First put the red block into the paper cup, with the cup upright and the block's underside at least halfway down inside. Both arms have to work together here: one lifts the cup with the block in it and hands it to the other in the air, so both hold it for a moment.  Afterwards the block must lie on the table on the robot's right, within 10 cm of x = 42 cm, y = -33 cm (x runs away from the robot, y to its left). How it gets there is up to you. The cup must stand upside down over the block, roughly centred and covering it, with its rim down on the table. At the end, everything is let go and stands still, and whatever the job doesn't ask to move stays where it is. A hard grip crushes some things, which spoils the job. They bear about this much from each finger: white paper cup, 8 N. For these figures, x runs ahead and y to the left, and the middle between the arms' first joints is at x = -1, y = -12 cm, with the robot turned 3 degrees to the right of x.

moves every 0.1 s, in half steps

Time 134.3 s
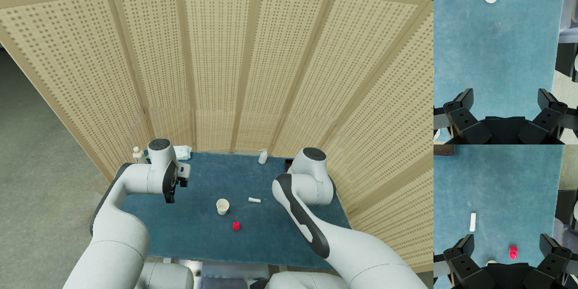C549 R585696339503600501498501400085e580614219 L460697347501600501496501400085e455613228

L522508497500500500471
L544516493500500500471
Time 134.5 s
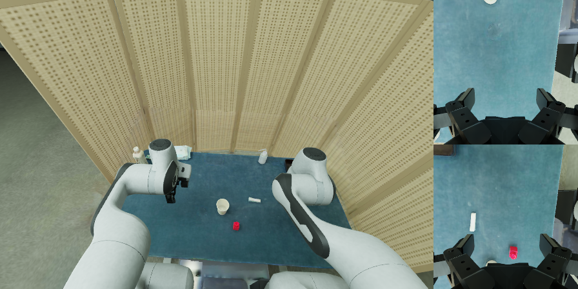C549 R585696339503600501498501400085e580614219 L462698346501600500496500400076e455613228

L581530487500502500474
L599536484500502500484
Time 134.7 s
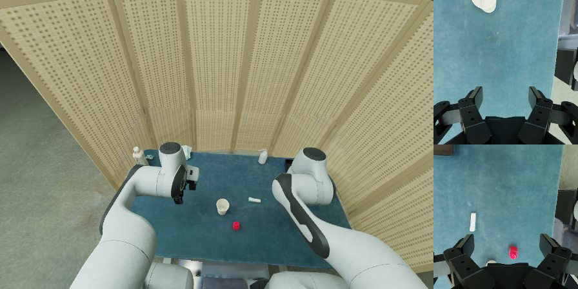C549 R585696339503600501498501400085e580614219 L471701344501600500494500400058e454613228

L611544483500500500495
L613546487
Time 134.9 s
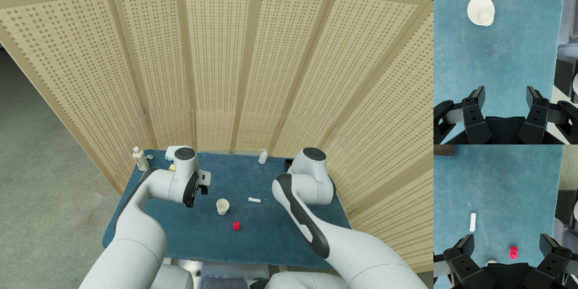C549 R585696339503600501498501400085e580614219 L483706342501600500494500400056e454613229

L613550487500502500500
L613548485
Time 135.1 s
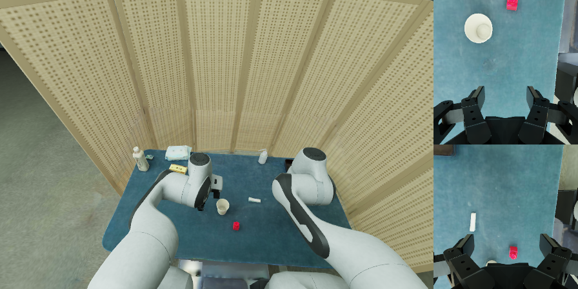C549 R585696339503600501498501400085e580614219 L495711341500600500493500400056e455611233

L611552483
L611554485
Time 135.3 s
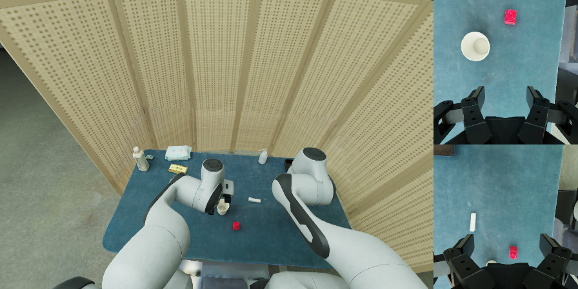C549 R585696339503600501498501400085e580614219 L507716339500600501493501400056e457609239

L609558488500502500500
L607560488
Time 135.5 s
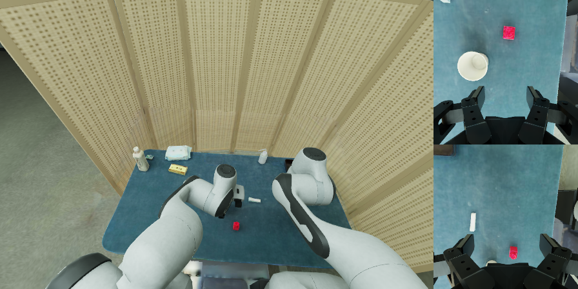C549 R585696339503600501498501400085e580614219 L518722337500600501492501400056e461607246

L601570488
L597578488500502500500
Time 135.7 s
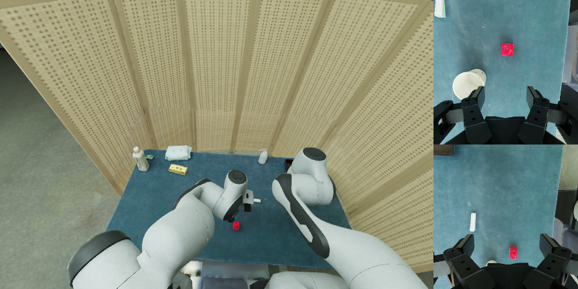C549 R585696339503600501498501400085e580614219 L528730335500600500491500400056e465606256

L576588494
L558590497
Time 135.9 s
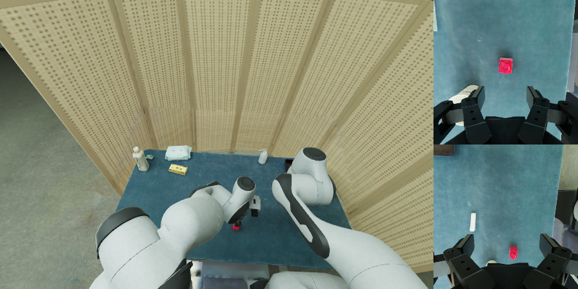C549 R585696339503600501498501400085e580614219 L536739334500600500491500400056e469607267

L528582502
L518572501
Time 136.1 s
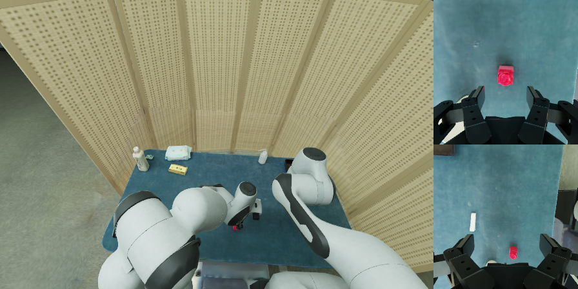C549 R585696339503600501498501400085e580614219 L539748334500600500491500400056e472608276

L506550504
L504538502500502500500
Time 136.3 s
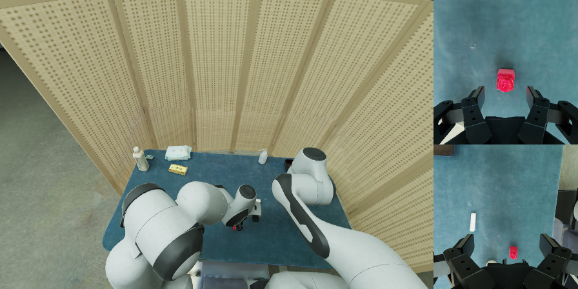C549 R585696339503600501498501400085e580614219 L539753334500600500491500400056e474610282

L502522504
L502514502
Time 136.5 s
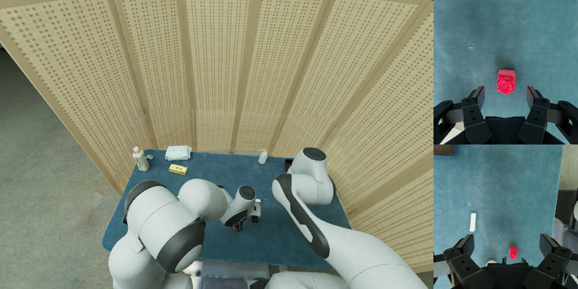C549 R585696339503600501498501400085e580614219 L539755334500600500490500401056e474610284

L502506502
hold
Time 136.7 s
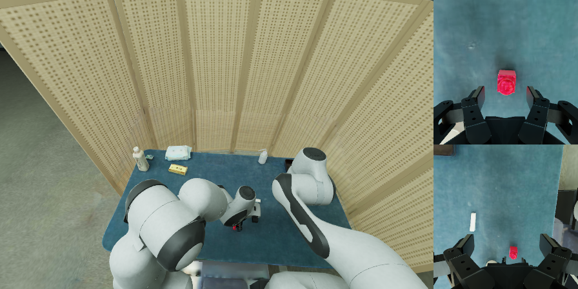C549 R585696339503600501498501400085e580614219 L539755334500600500490500401056e474610285

hold
hold
L504510498
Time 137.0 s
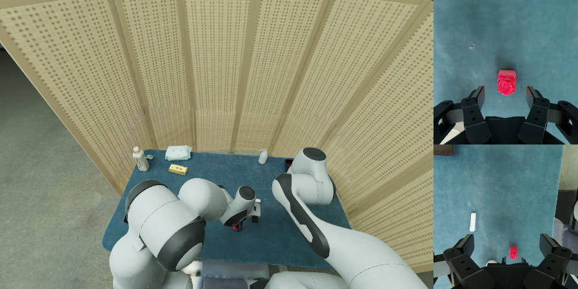C549 R585696339503600501498501400085e580614219 L539755334500600500490500401056e474610285

L506518498
L506520498
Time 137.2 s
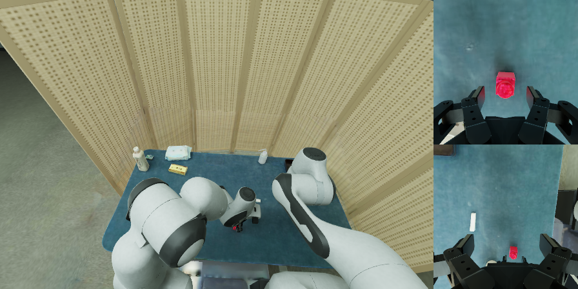C549 R585696339503600501498501400085e580614219 L540757334500600500490500401056e475611287

L504514502
L502506502500500500460
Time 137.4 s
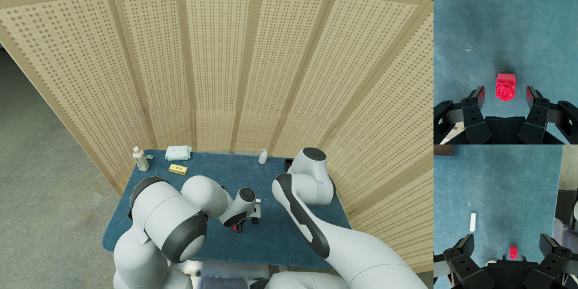C549 R585696339503600501498501400085e580614219 L540759334500600500490500401054e475612288

L502504500500500500460
L502502500500500500460
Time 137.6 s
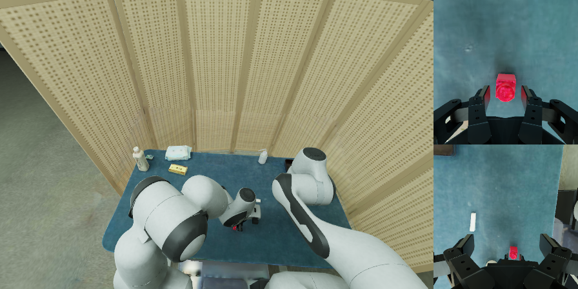C549 R585696339503600501498501400085e580614219 L540759334500600500490500401037e476612289

L502502500500500500469
L500500500500500500479
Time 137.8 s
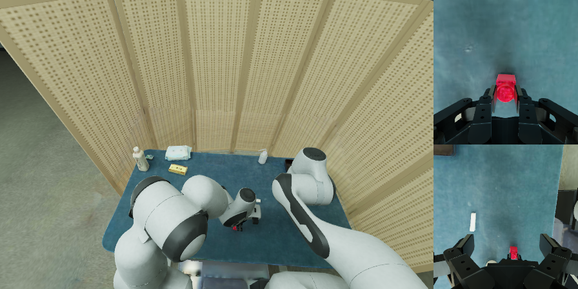C549 R585696339503600501498501400085e580614219 L540759334500600500490500401023e476612289

L500502500500500500488
L498474502500500500489
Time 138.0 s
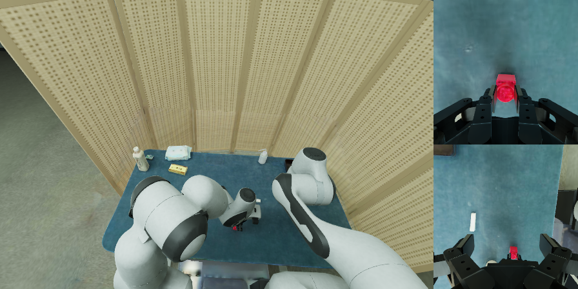C549 R585696339503600501498501400085e580614219 L540759334500600500490500400023e475612288

L496446504500500500489
L481402521
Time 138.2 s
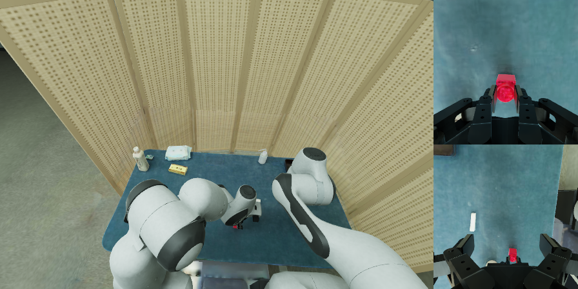C549 R585696339503600501498501400085e580614219 L540752335500600500490501400023e474610282

L468382532
L447398557498496500490
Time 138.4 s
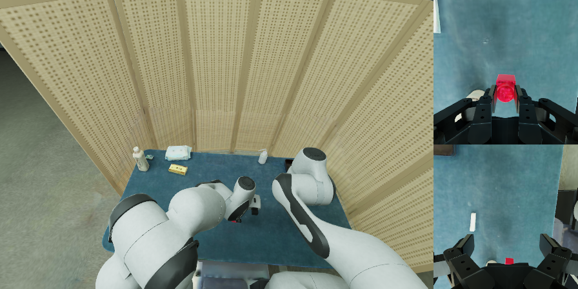C549 R585696339503600501498501400085e580614219 L537742338500600501490501400023e471607273

L436426572498494500490
L436472574498492500490
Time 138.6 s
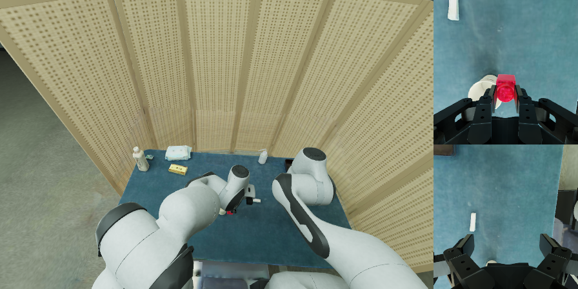C549 R585696339503600501498501400085e580614219 L528733348500600501494501400023e468606268

L446492563498492500490
L466508540498494500490
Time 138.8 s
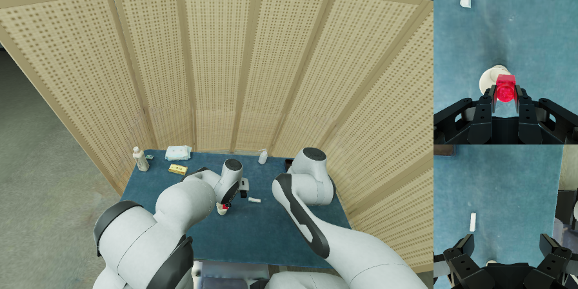C549 R585696339503600501498501400085e580614219 L524733353500600500497500400023e468606270

L474512534498494500490
L485510519
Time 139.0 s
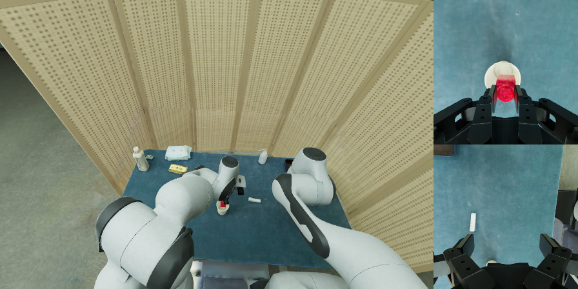C549 R585696339503600501498501400085e580614219 L521734357500600499499499400023e468607273

L493506510
hold
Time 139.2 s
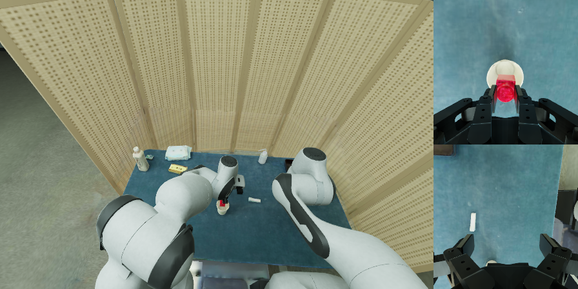C549 R585696339503600501498501400085e580614219 L520735358500600499499499400023e468607274

hold
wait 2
L502514500
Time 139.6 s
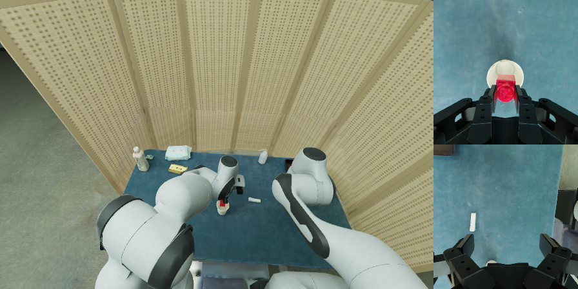C549 R585696339503600501498501400085e580614219 L520735358500600499499499400023e468607275

L504528500
L502552500
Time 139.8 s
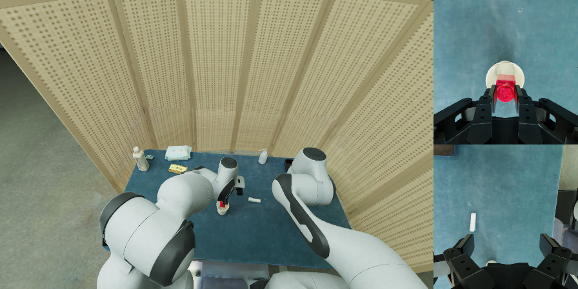C549 R585696339503600501498501400085e580614219 L520739358500600499499499400023e468608278

L500562500
L500556502
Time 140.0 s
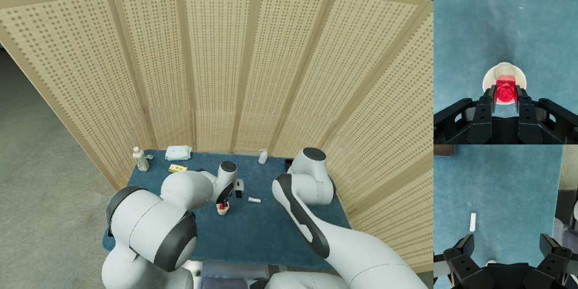C549 R585696339503600501498501400085e580614219 L520745358500600499499499400023e469609283

L502544502
L500528502
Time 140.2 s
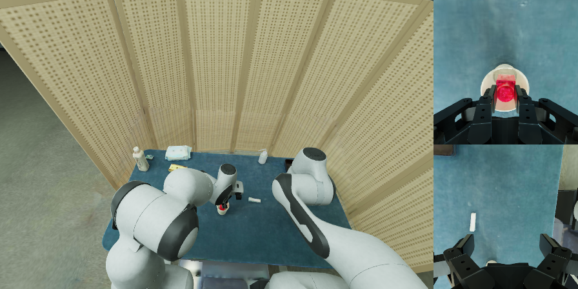C549 R585696339503600501498501400085e580614219 L520749358500600499499499400023e469610286

L500522500
L500514500
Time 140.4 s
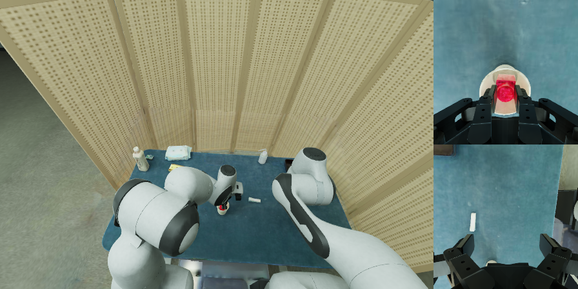C549 R585696339503600501498501400085e580614219 L520752358500600499499499400023e469611289

L500508500
hold
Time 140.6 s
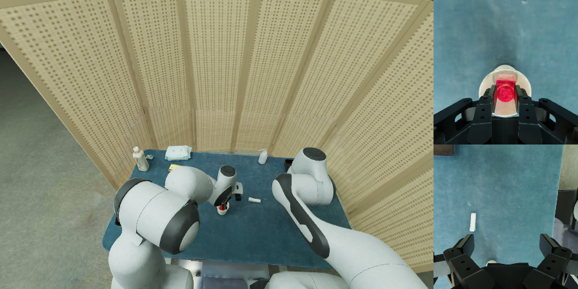C549 R585696339503600501498501400085e580614219 L520752358500600499499499400023e469611289

hold
hold
hold
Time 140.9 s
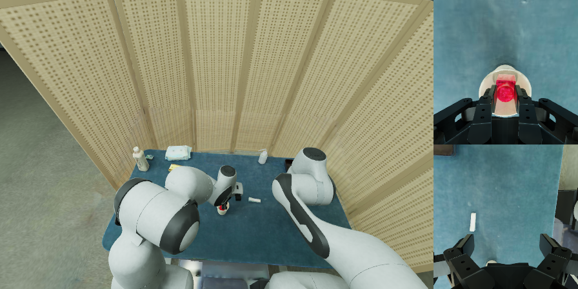C549 R585696339503600501498501400085e580614219 L520752358500600499499499400023e469611289

L500500500502500500514
hold
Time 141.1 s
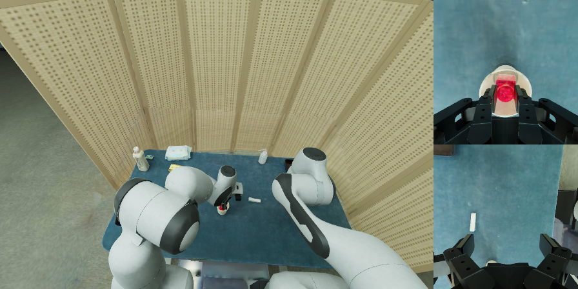C549 R585696339503600501498501400085e580614219 L520752358500600500499500400028e469611289

L500498498
L500494500500500500495
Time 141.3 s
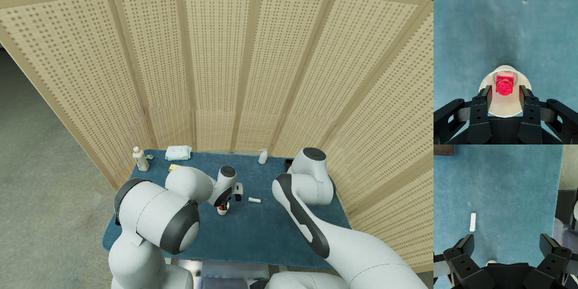C549 R585696339503600501498501400085e580614219 L520752358500600500499500400036e469611289

L500484500500500500490
L500478498500500500493
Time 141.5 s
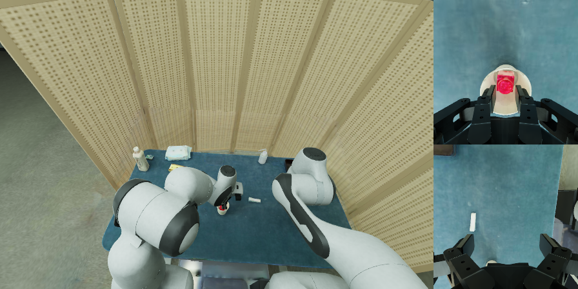C549 R585696339503600501498501400085e580614219 L520751358500600500499500400027e469611288

L500482498500500500540
L500492498498500500540
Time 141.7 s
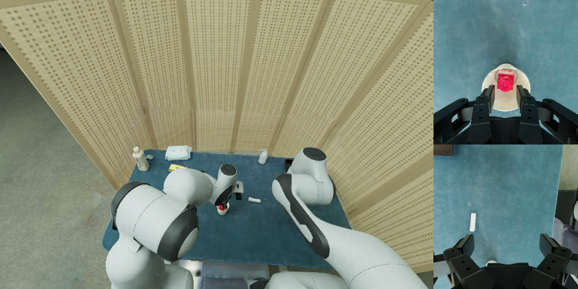C549 R585696339503600501498501400085e580614219 L520749358500600500499500400035e469610286

L500502498498500500540
L502502500500500500540
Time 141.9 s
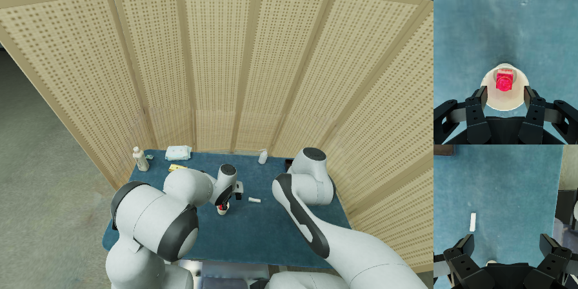C549 R585696339503600501498501400085e580614219 L520749358500600500499500400054e469610286

L502502502500500500536
L502502502500500500526
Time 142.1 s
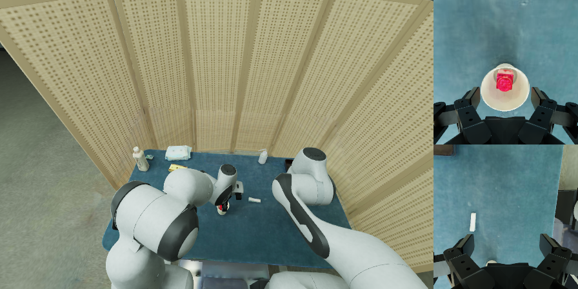C549 R585696339503600501498501400085e580614219 L520749358500600500499500400073e469610286

L502500500500500500517
L500500500500500500507
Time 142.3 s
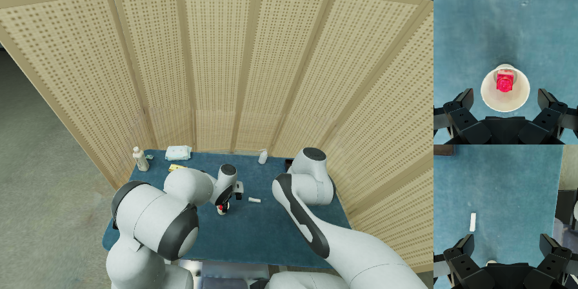C549 R585696339503600501498501400085e580614219 L521749358500600500499500400085e469610287

hold
hold
L498518500
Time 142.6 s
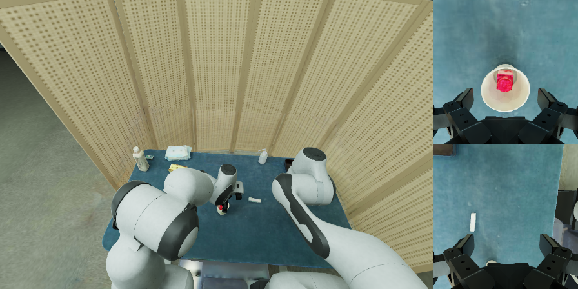C549 R585696339503600501498501400085e580614219 L520749358500600500499500400085e469610287

L498534500
L498552502
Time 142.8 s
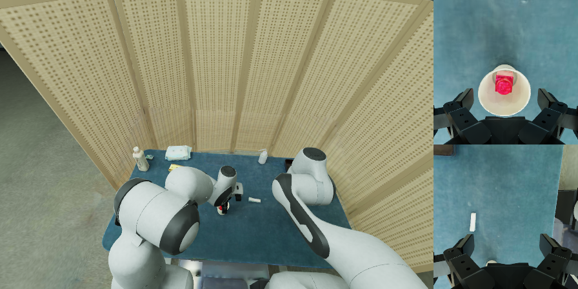C549 R585696339503600501498501400085e580614219 L520754358500600500499500400085e469611290

L498554502
L500542502
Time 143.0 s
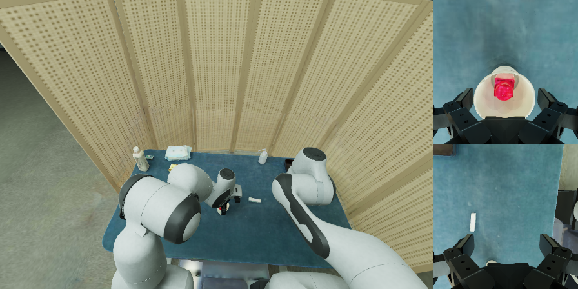C549 R585696339503600501498501400085e580614219 L520758358500600499499499400085e470613294

L502530502
L500516504
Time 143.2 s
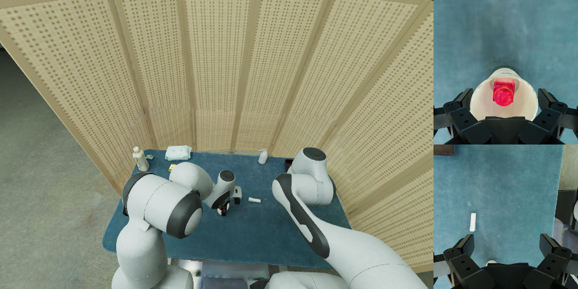C549 R585696339503600501498501400085e580614219 L520761358500600500499500400085e470614297

L500510502
L500504502
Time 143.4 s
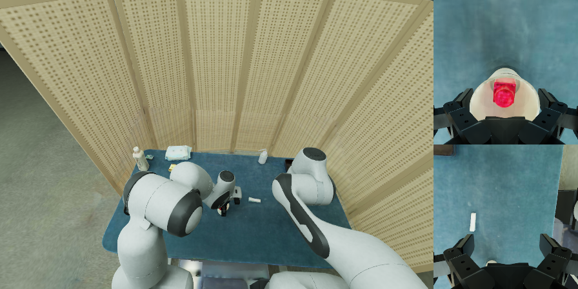C549 R585696339503600501498501400085e580614219 L520762358500600500499500400085e470615298

hold
hold
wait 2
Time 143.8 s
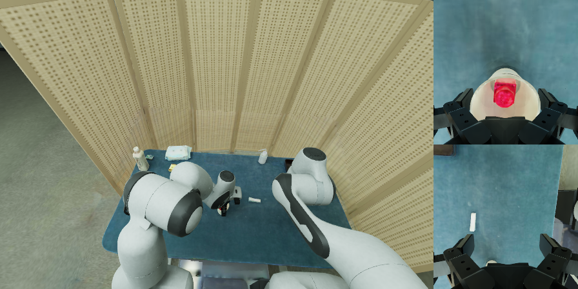C549 R585696339503600501498501400085e580614219 L520762358500600500500500400085e470615298

R488512509501500514500 L500504500500502500483
R477524517500500528500 L500504500500502500483
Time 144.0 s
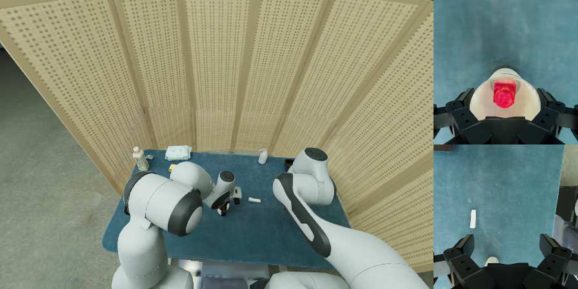C549 R583697340496600502498502400085e581613221 L520763358500600500499500400076e471615299

R462544530499498550500 L500504500500500500486
R448554539500498564500
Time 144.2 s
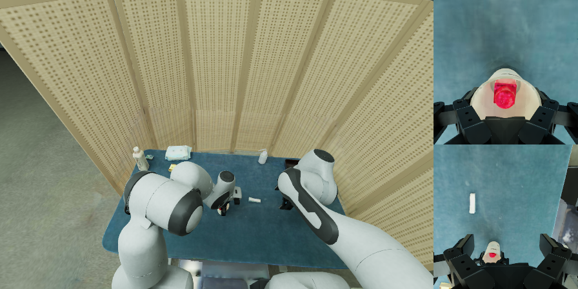C549 R578702343476597501498500400085e585611226 L520763358500600500499500400067e471615299

R440558544502500572500 L502480500500500498500
R436560544502500572500 L502460500500500496500
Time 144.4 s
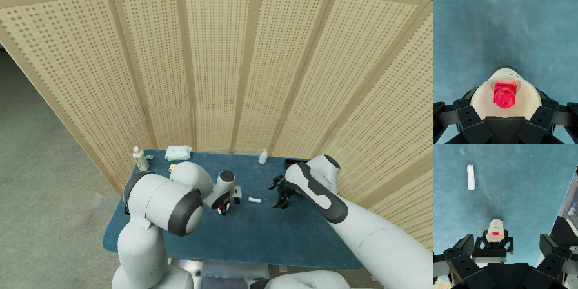C549 R572708347451587501498500400085e590609236 L520761358501600500499500400067e470614297

R432558544502498574500 L502424498500500494500
R435556546502498574500 L502406496500500494500
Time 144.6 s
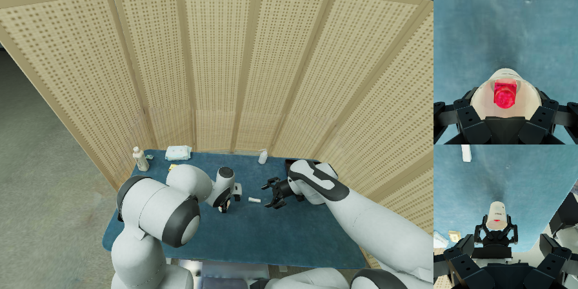C549 R564714351429571501498500400085e592607249 L521753359503600500499500400067e469611290

R434552544500498576500 L510394495500502492500
R430550542500500576500 L514394497499502490500
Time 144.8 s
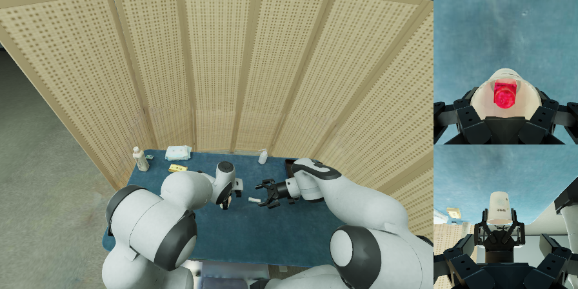C549 R557719354412548501498499400085e589607269 L522741359506600501499501400067e468608280

R432548536502500570500 L518404499497500490500
R436544532504500564500 L520412501498500492500
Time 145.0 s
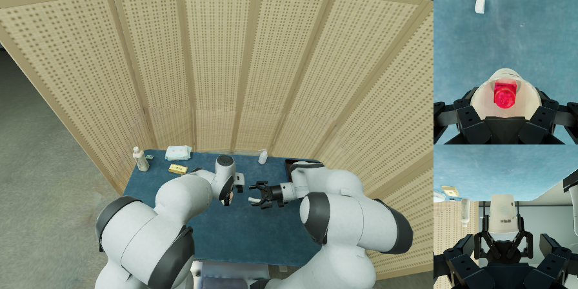C549 R549724357403524501499499400085e583613290 L524731359510600501499501400067e468607272

R445528523503500552500 L522430503498500494500
R457522519501500544500 L520440503500500494500
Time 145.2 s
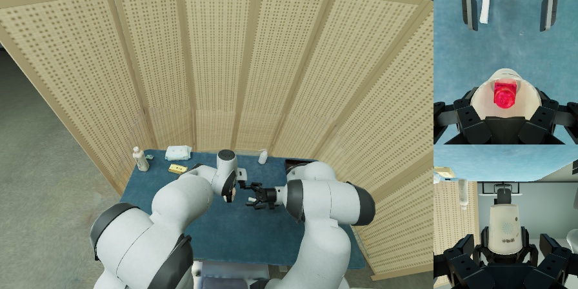C549 R544727359400506501499499400085e580621304 L527724360512599501499501400067e467606269

R467512510502500532500 L514460499
R474508508501500524500 L512470499498500496500
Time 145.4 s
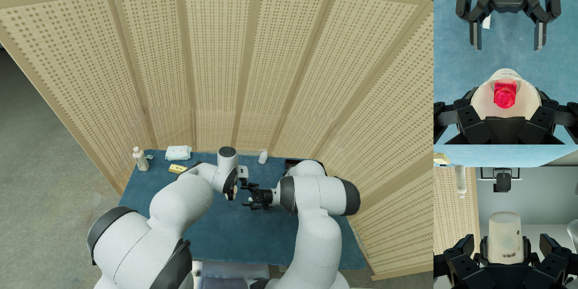C549 R540728360400495501499500400085e579627311 L528720360513599501499501400067e467606267

R486506505501500512500 L508482498
R494502502500500508500 L504488500
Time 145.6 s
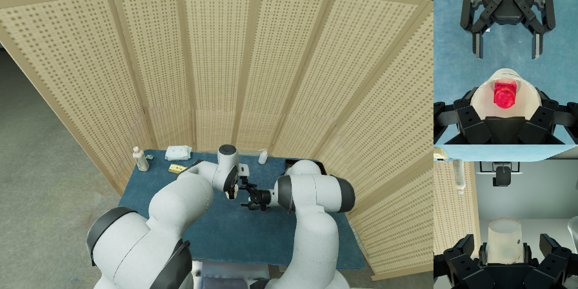C549 R539728360400491501499500400085e579629313 L529718361514599500499500400067e467606267

L502496496
L502498496
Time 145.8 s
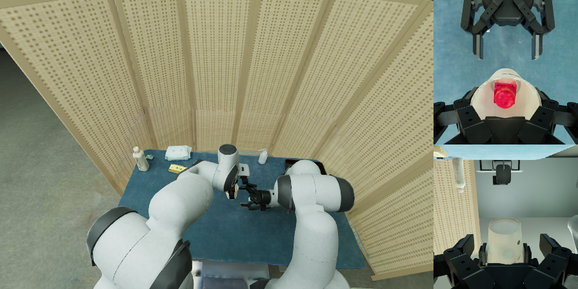C549 R539728360401490501499500400085e579629313 L529718361514599500499500400067e467606267

hold
hold
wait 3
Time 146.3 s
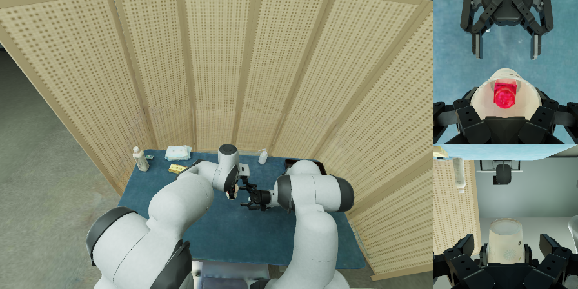C549 R539729360401490501499500400085e579630314 L529718360514599500499500400067e467606267

hold
hold
hold
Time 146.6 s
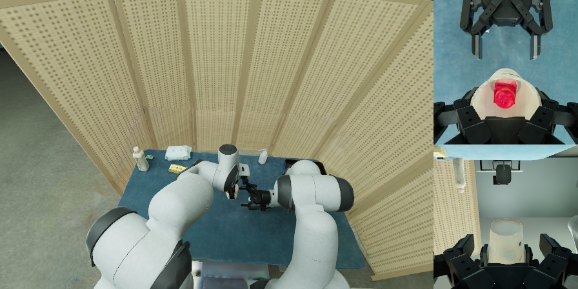C549 R539729360401490501499500400085e579630314 L529718360514599500499500400067e467606267

R476498501500500500487
R452496503500500500487
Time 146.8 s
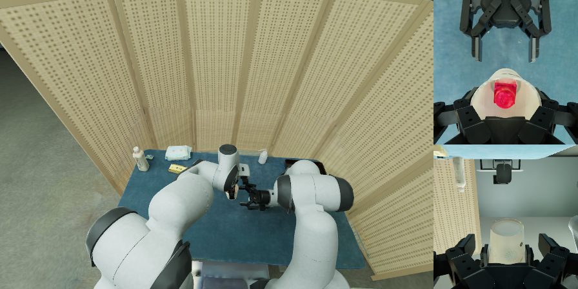C549 R536728361401489501499500400078e578629313 L529718360514599500499500400067e467606267

R430496500500500498490
R428494500
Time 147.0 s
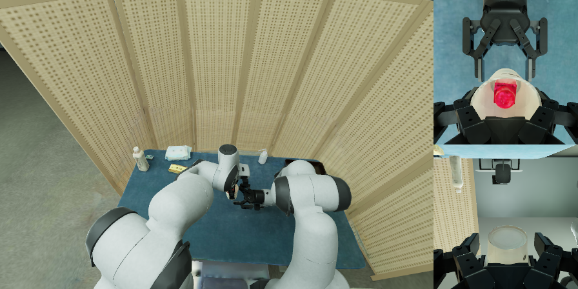C549 R528728361401489500499500400072e576628312 L529718360514599500499500400067e467606266

R446492501
R462494500
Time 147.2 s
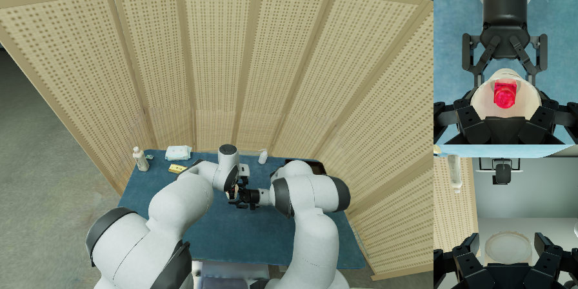C549 R523727361401489501499500400072e574627311 L529718360514599500499500400067e467606267

R480498499
R488498499
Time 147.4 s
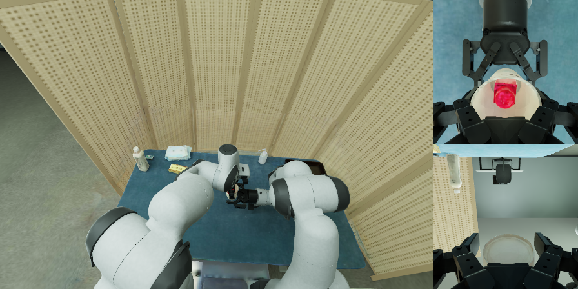C549 R521727361401489501499500400072e573627310 L529718360514599500499500400067e467606266

R494498498498500500478
R498498498498500500478
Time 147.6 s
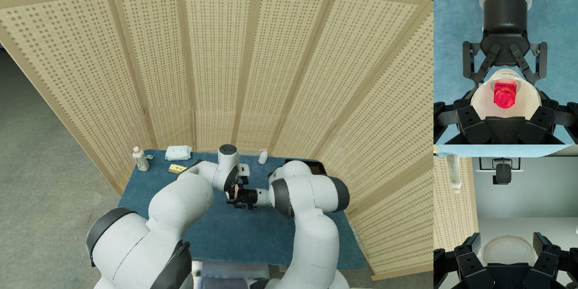C549 R521727361401489501499500400065e573627310 L529718360514599500499500400067e467606266

R500498500500500500481
R500498500500500500490
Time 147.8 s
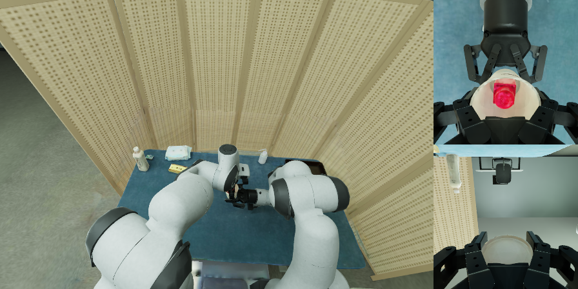C549 R521727361401489501499500400051e573627310 L529718360514599500499500400067e467606266

hold
hold
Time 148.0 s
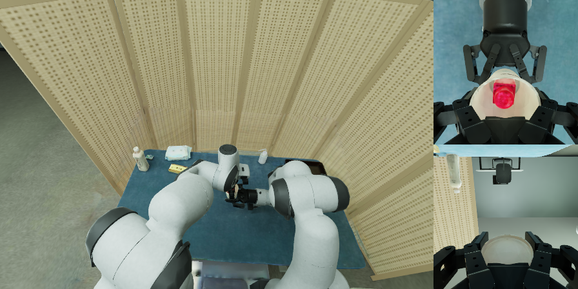C549 R521727361401489501499500400050e573627310 L529718360514599500499500400067e467606266

hold
hold
L500500500500502500518
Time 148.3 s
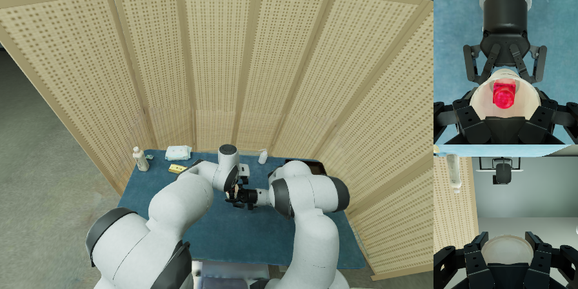C549 R521727361401489501499500400050e573627310 L529718360514599500499500400069e467606266

L498500500500502500518
L498498500500500500514
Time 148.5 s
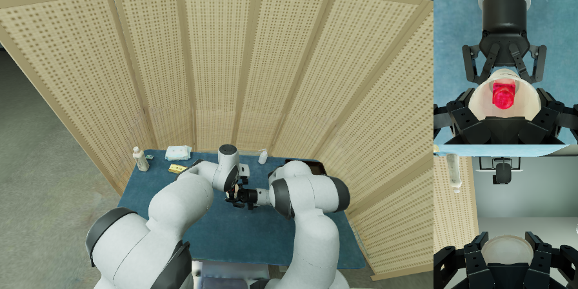C549 R521727361401489501499500400050e573627310 L529718360514599500498500400082e467606266

L498494500500500500505
R514512499494504496500 L496478500
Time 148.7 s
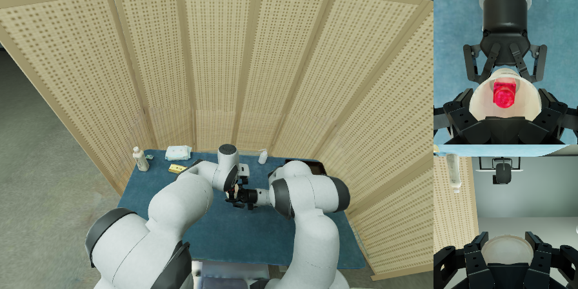C549 R521727361401490501499499400050e573627310 L529717360514599500499500400085e467606266

R526520498488506493500 L494464498500500504500
R548530495475512489500 L478438497500500506500
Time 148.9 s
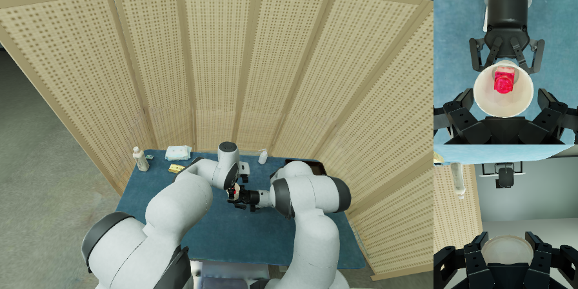C549 R525730361400493505496492400050e574626310 L528713360512599500499500400085e466606263

R560536494467516490500 L462424496500500508500
R572544490451522489500 L436426494501500510500
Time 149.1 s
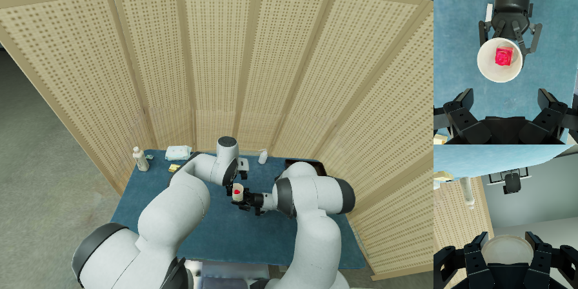C549 R532735360401499512488477403050e576626309 L523704360510600500499500400085e465606257

R573548486439522492500 L421440489501500510500
R571550484426526496500 L415468487498500508500
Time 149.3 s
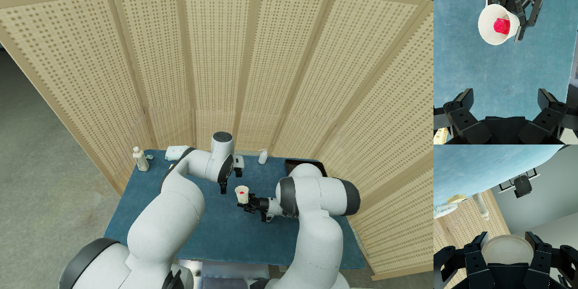C549 R540740358402506521479453414050e579625309 L515699358506600500499500400085e464607251

R571548484416528503500 L413482487500502508500
R569550476410534509500 L425498490500502508500
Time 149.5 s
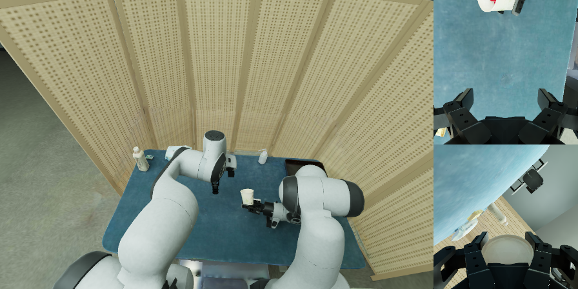C549 R548746356405512529472427437050e581625309 L506697357503600500499500400085e463607247

R566550472407536514500 L439502490500500506500
R550548459401538520500 L457504492
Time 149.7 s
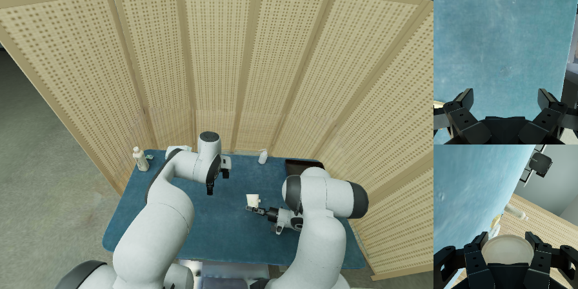C549 R554751352409519536471408473050e583625309 L500698356502600500499500400085e463608245

R537542452399542526500 L466502496500500504500
R502520432402536534500 L480502497
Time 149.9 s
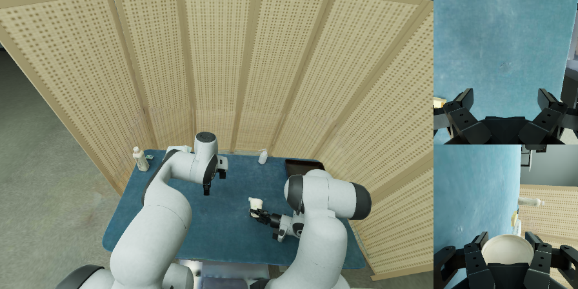C549 R557756345412524542480403514050e585624308 L497698356501600500499500400085e463608244

R477498415402530544500 L490502499
R492488494403526548500 L496500500
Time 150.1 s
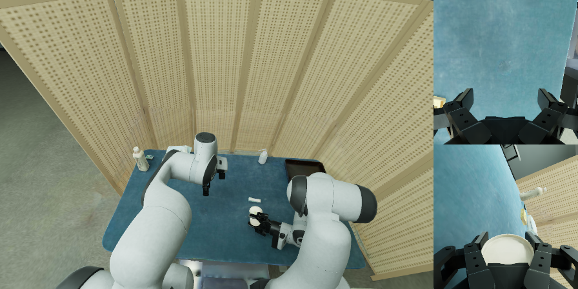C549 R554755337413524542500413549050e586622306 L497698356500600500499500400085e463608243

R525492581403526546500
R537480620395528550500
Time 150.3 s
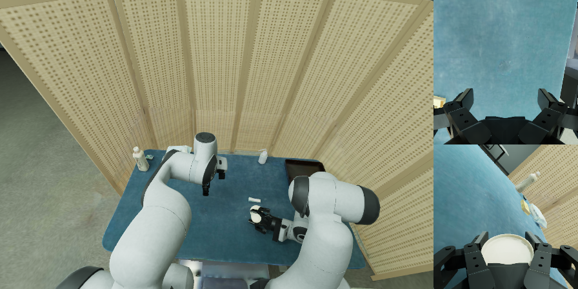C549 R557754346413524542516431571050e586622305 L497698356500600500499500400085e463608243

R526470597381530557500
R522490567391530553500
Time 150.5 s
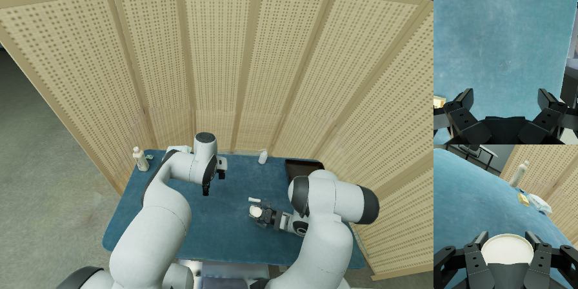C549 R559752351413524542530458586050e586622305 L496698356500600500499500400085e463608243

R526508563399528548500
R517518547430518534500
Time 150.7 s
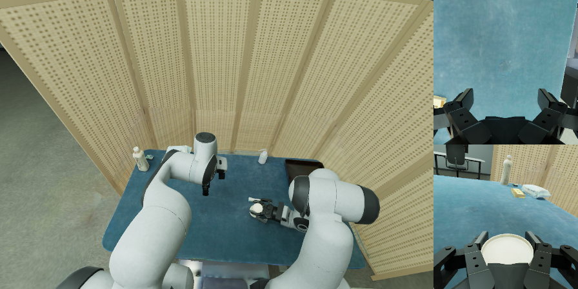C549 R561753357413524542541489591050e587623306 L496698356500600500499500400085e463608243

R507524524463508518500e504524530
R500512506492502504500
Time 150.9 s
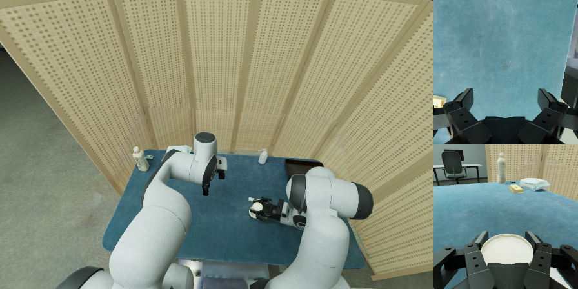C549 R561755358412524541543500590050e587625309 L496698356500600500499500400085e463608243

hold
hold
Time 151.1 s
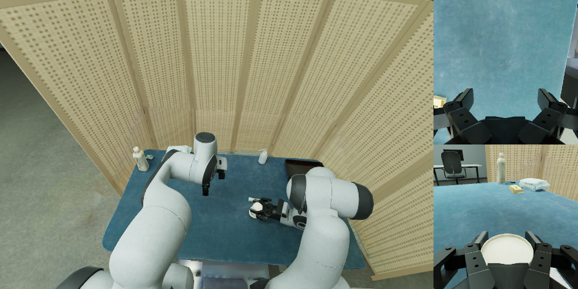C549 R561755358412524542543500590050e587625309 L496698356500600500499500400085e463608243

hold
hold
hold
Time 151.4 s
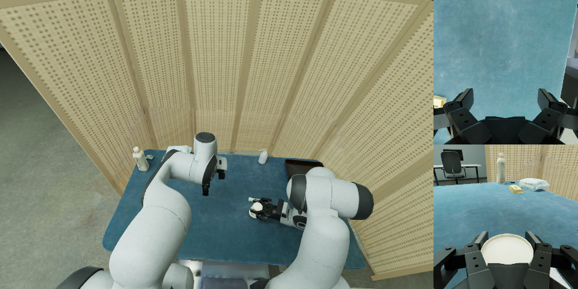C549 R561755358412524542543500590050e587625309 L496698356500600500499500400085e463608243

R502504500500500500535
R502506500500500500535
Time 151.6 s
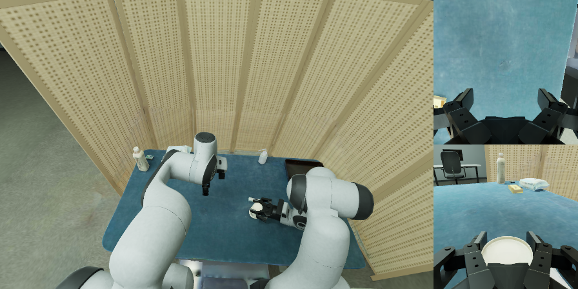C549 R561755358413524542543500590053e587625309 L496698356500600500499500400085e463608243

R500506500500500500532
R498504500500500502524
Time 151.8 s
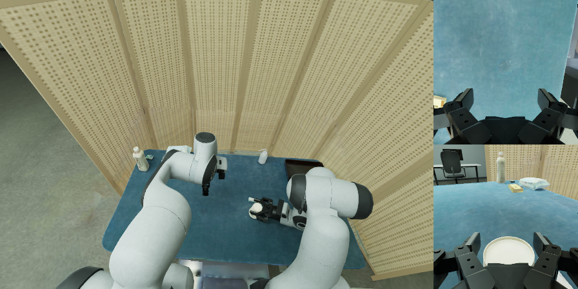C549 R561755358413525542543500590073e587626309 L496698356500600500499500400085e463608243

R516470493500500502516
R535438484500500500507
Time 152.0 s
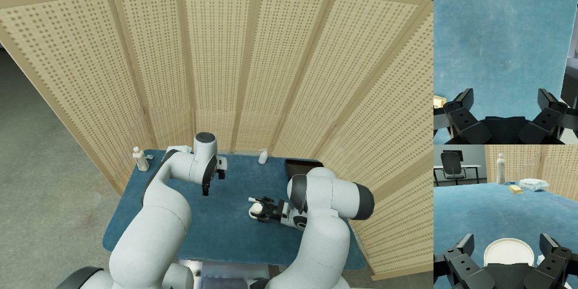C549 R563752358412524542543500590085e588623306 L496698356500600500499500400085e463608243

R557410475
R560410468
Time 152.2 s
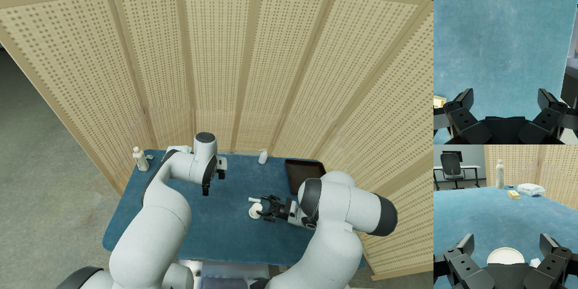C549 R569743355413524543544500590085e591617296 L496698356500600500499500400085e463608243

R548438471
R537458478
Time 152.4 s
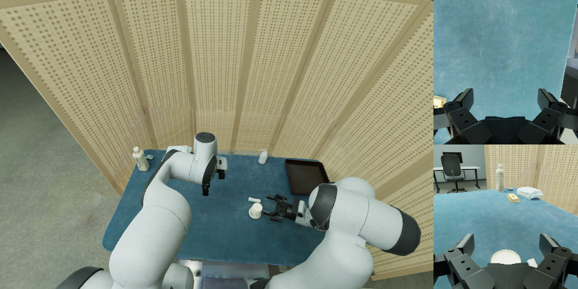C549 R574737353413524543544499590085e592613289 L496698356500600500499500400085e463608243

R519478487
R512486491
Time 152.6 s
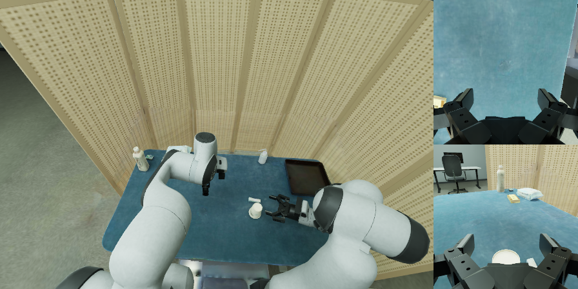C549 R576734352413524542544500590085e593612286 L496698356500600500499500400085e463608243

R504494496
hold
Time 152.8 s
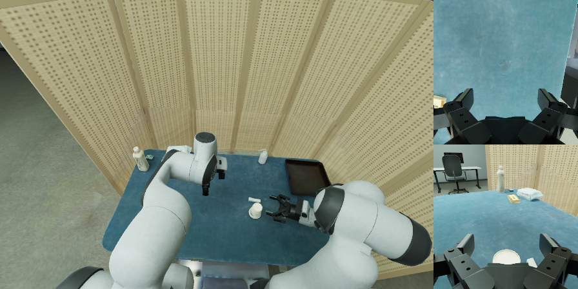C549 R577734351413524542544500590085e594612285 L496698356500600500499500400085e463608243

hold
hold
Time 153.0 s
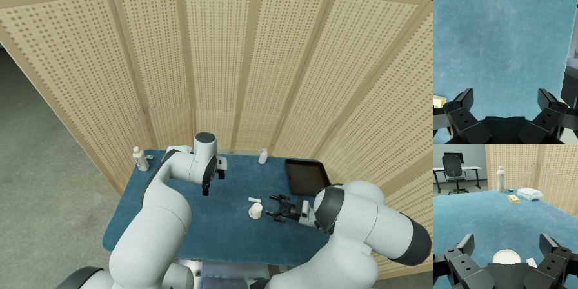C549 R577734351413524542544500590085e594612285 L496698356500600500499500400085e463608243

hold
hold
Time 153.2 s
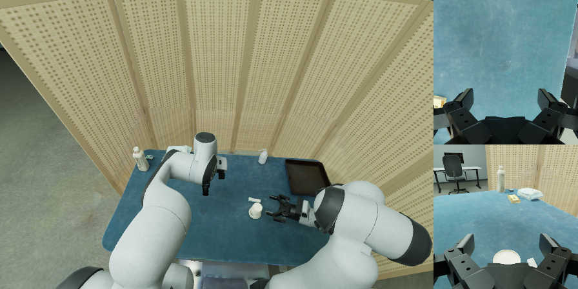C549 R577734351413524542543500590085e594612285 L496698356500600500499500400085e463608243

hold
hold
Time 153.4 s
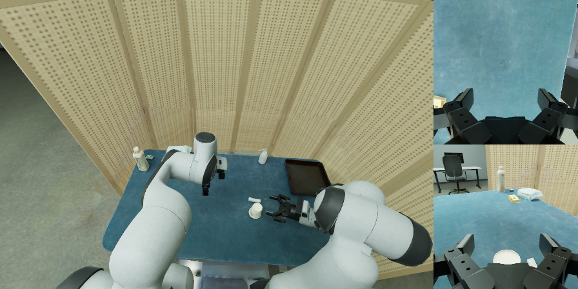C549 R577734351413524542543500590085e594612285 L496698356500600500499500400085e463608243

hold
hold
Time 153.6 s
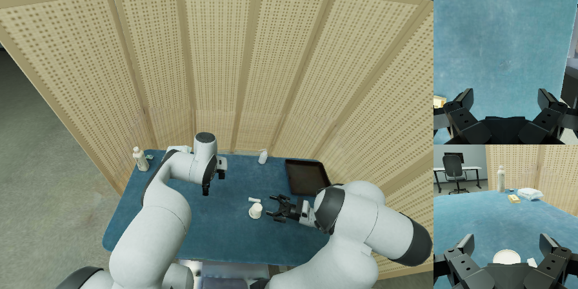C549 R577734351413524542543500590085e594612285 L496698356500600500499500400085e463608243

hold
hold
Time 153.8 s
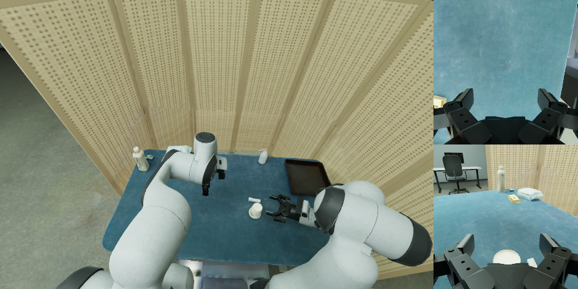C549 R577734351413524542543500590085e593612285 L496698356500600500499500400085e463608243

hold
hold
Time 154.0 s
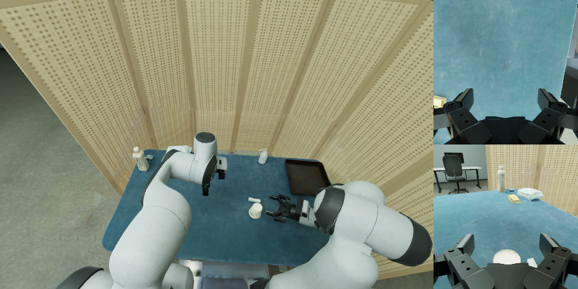C549 R577734351413524542543500590085e593612285 L496698356500600500499500400085e463608243

done
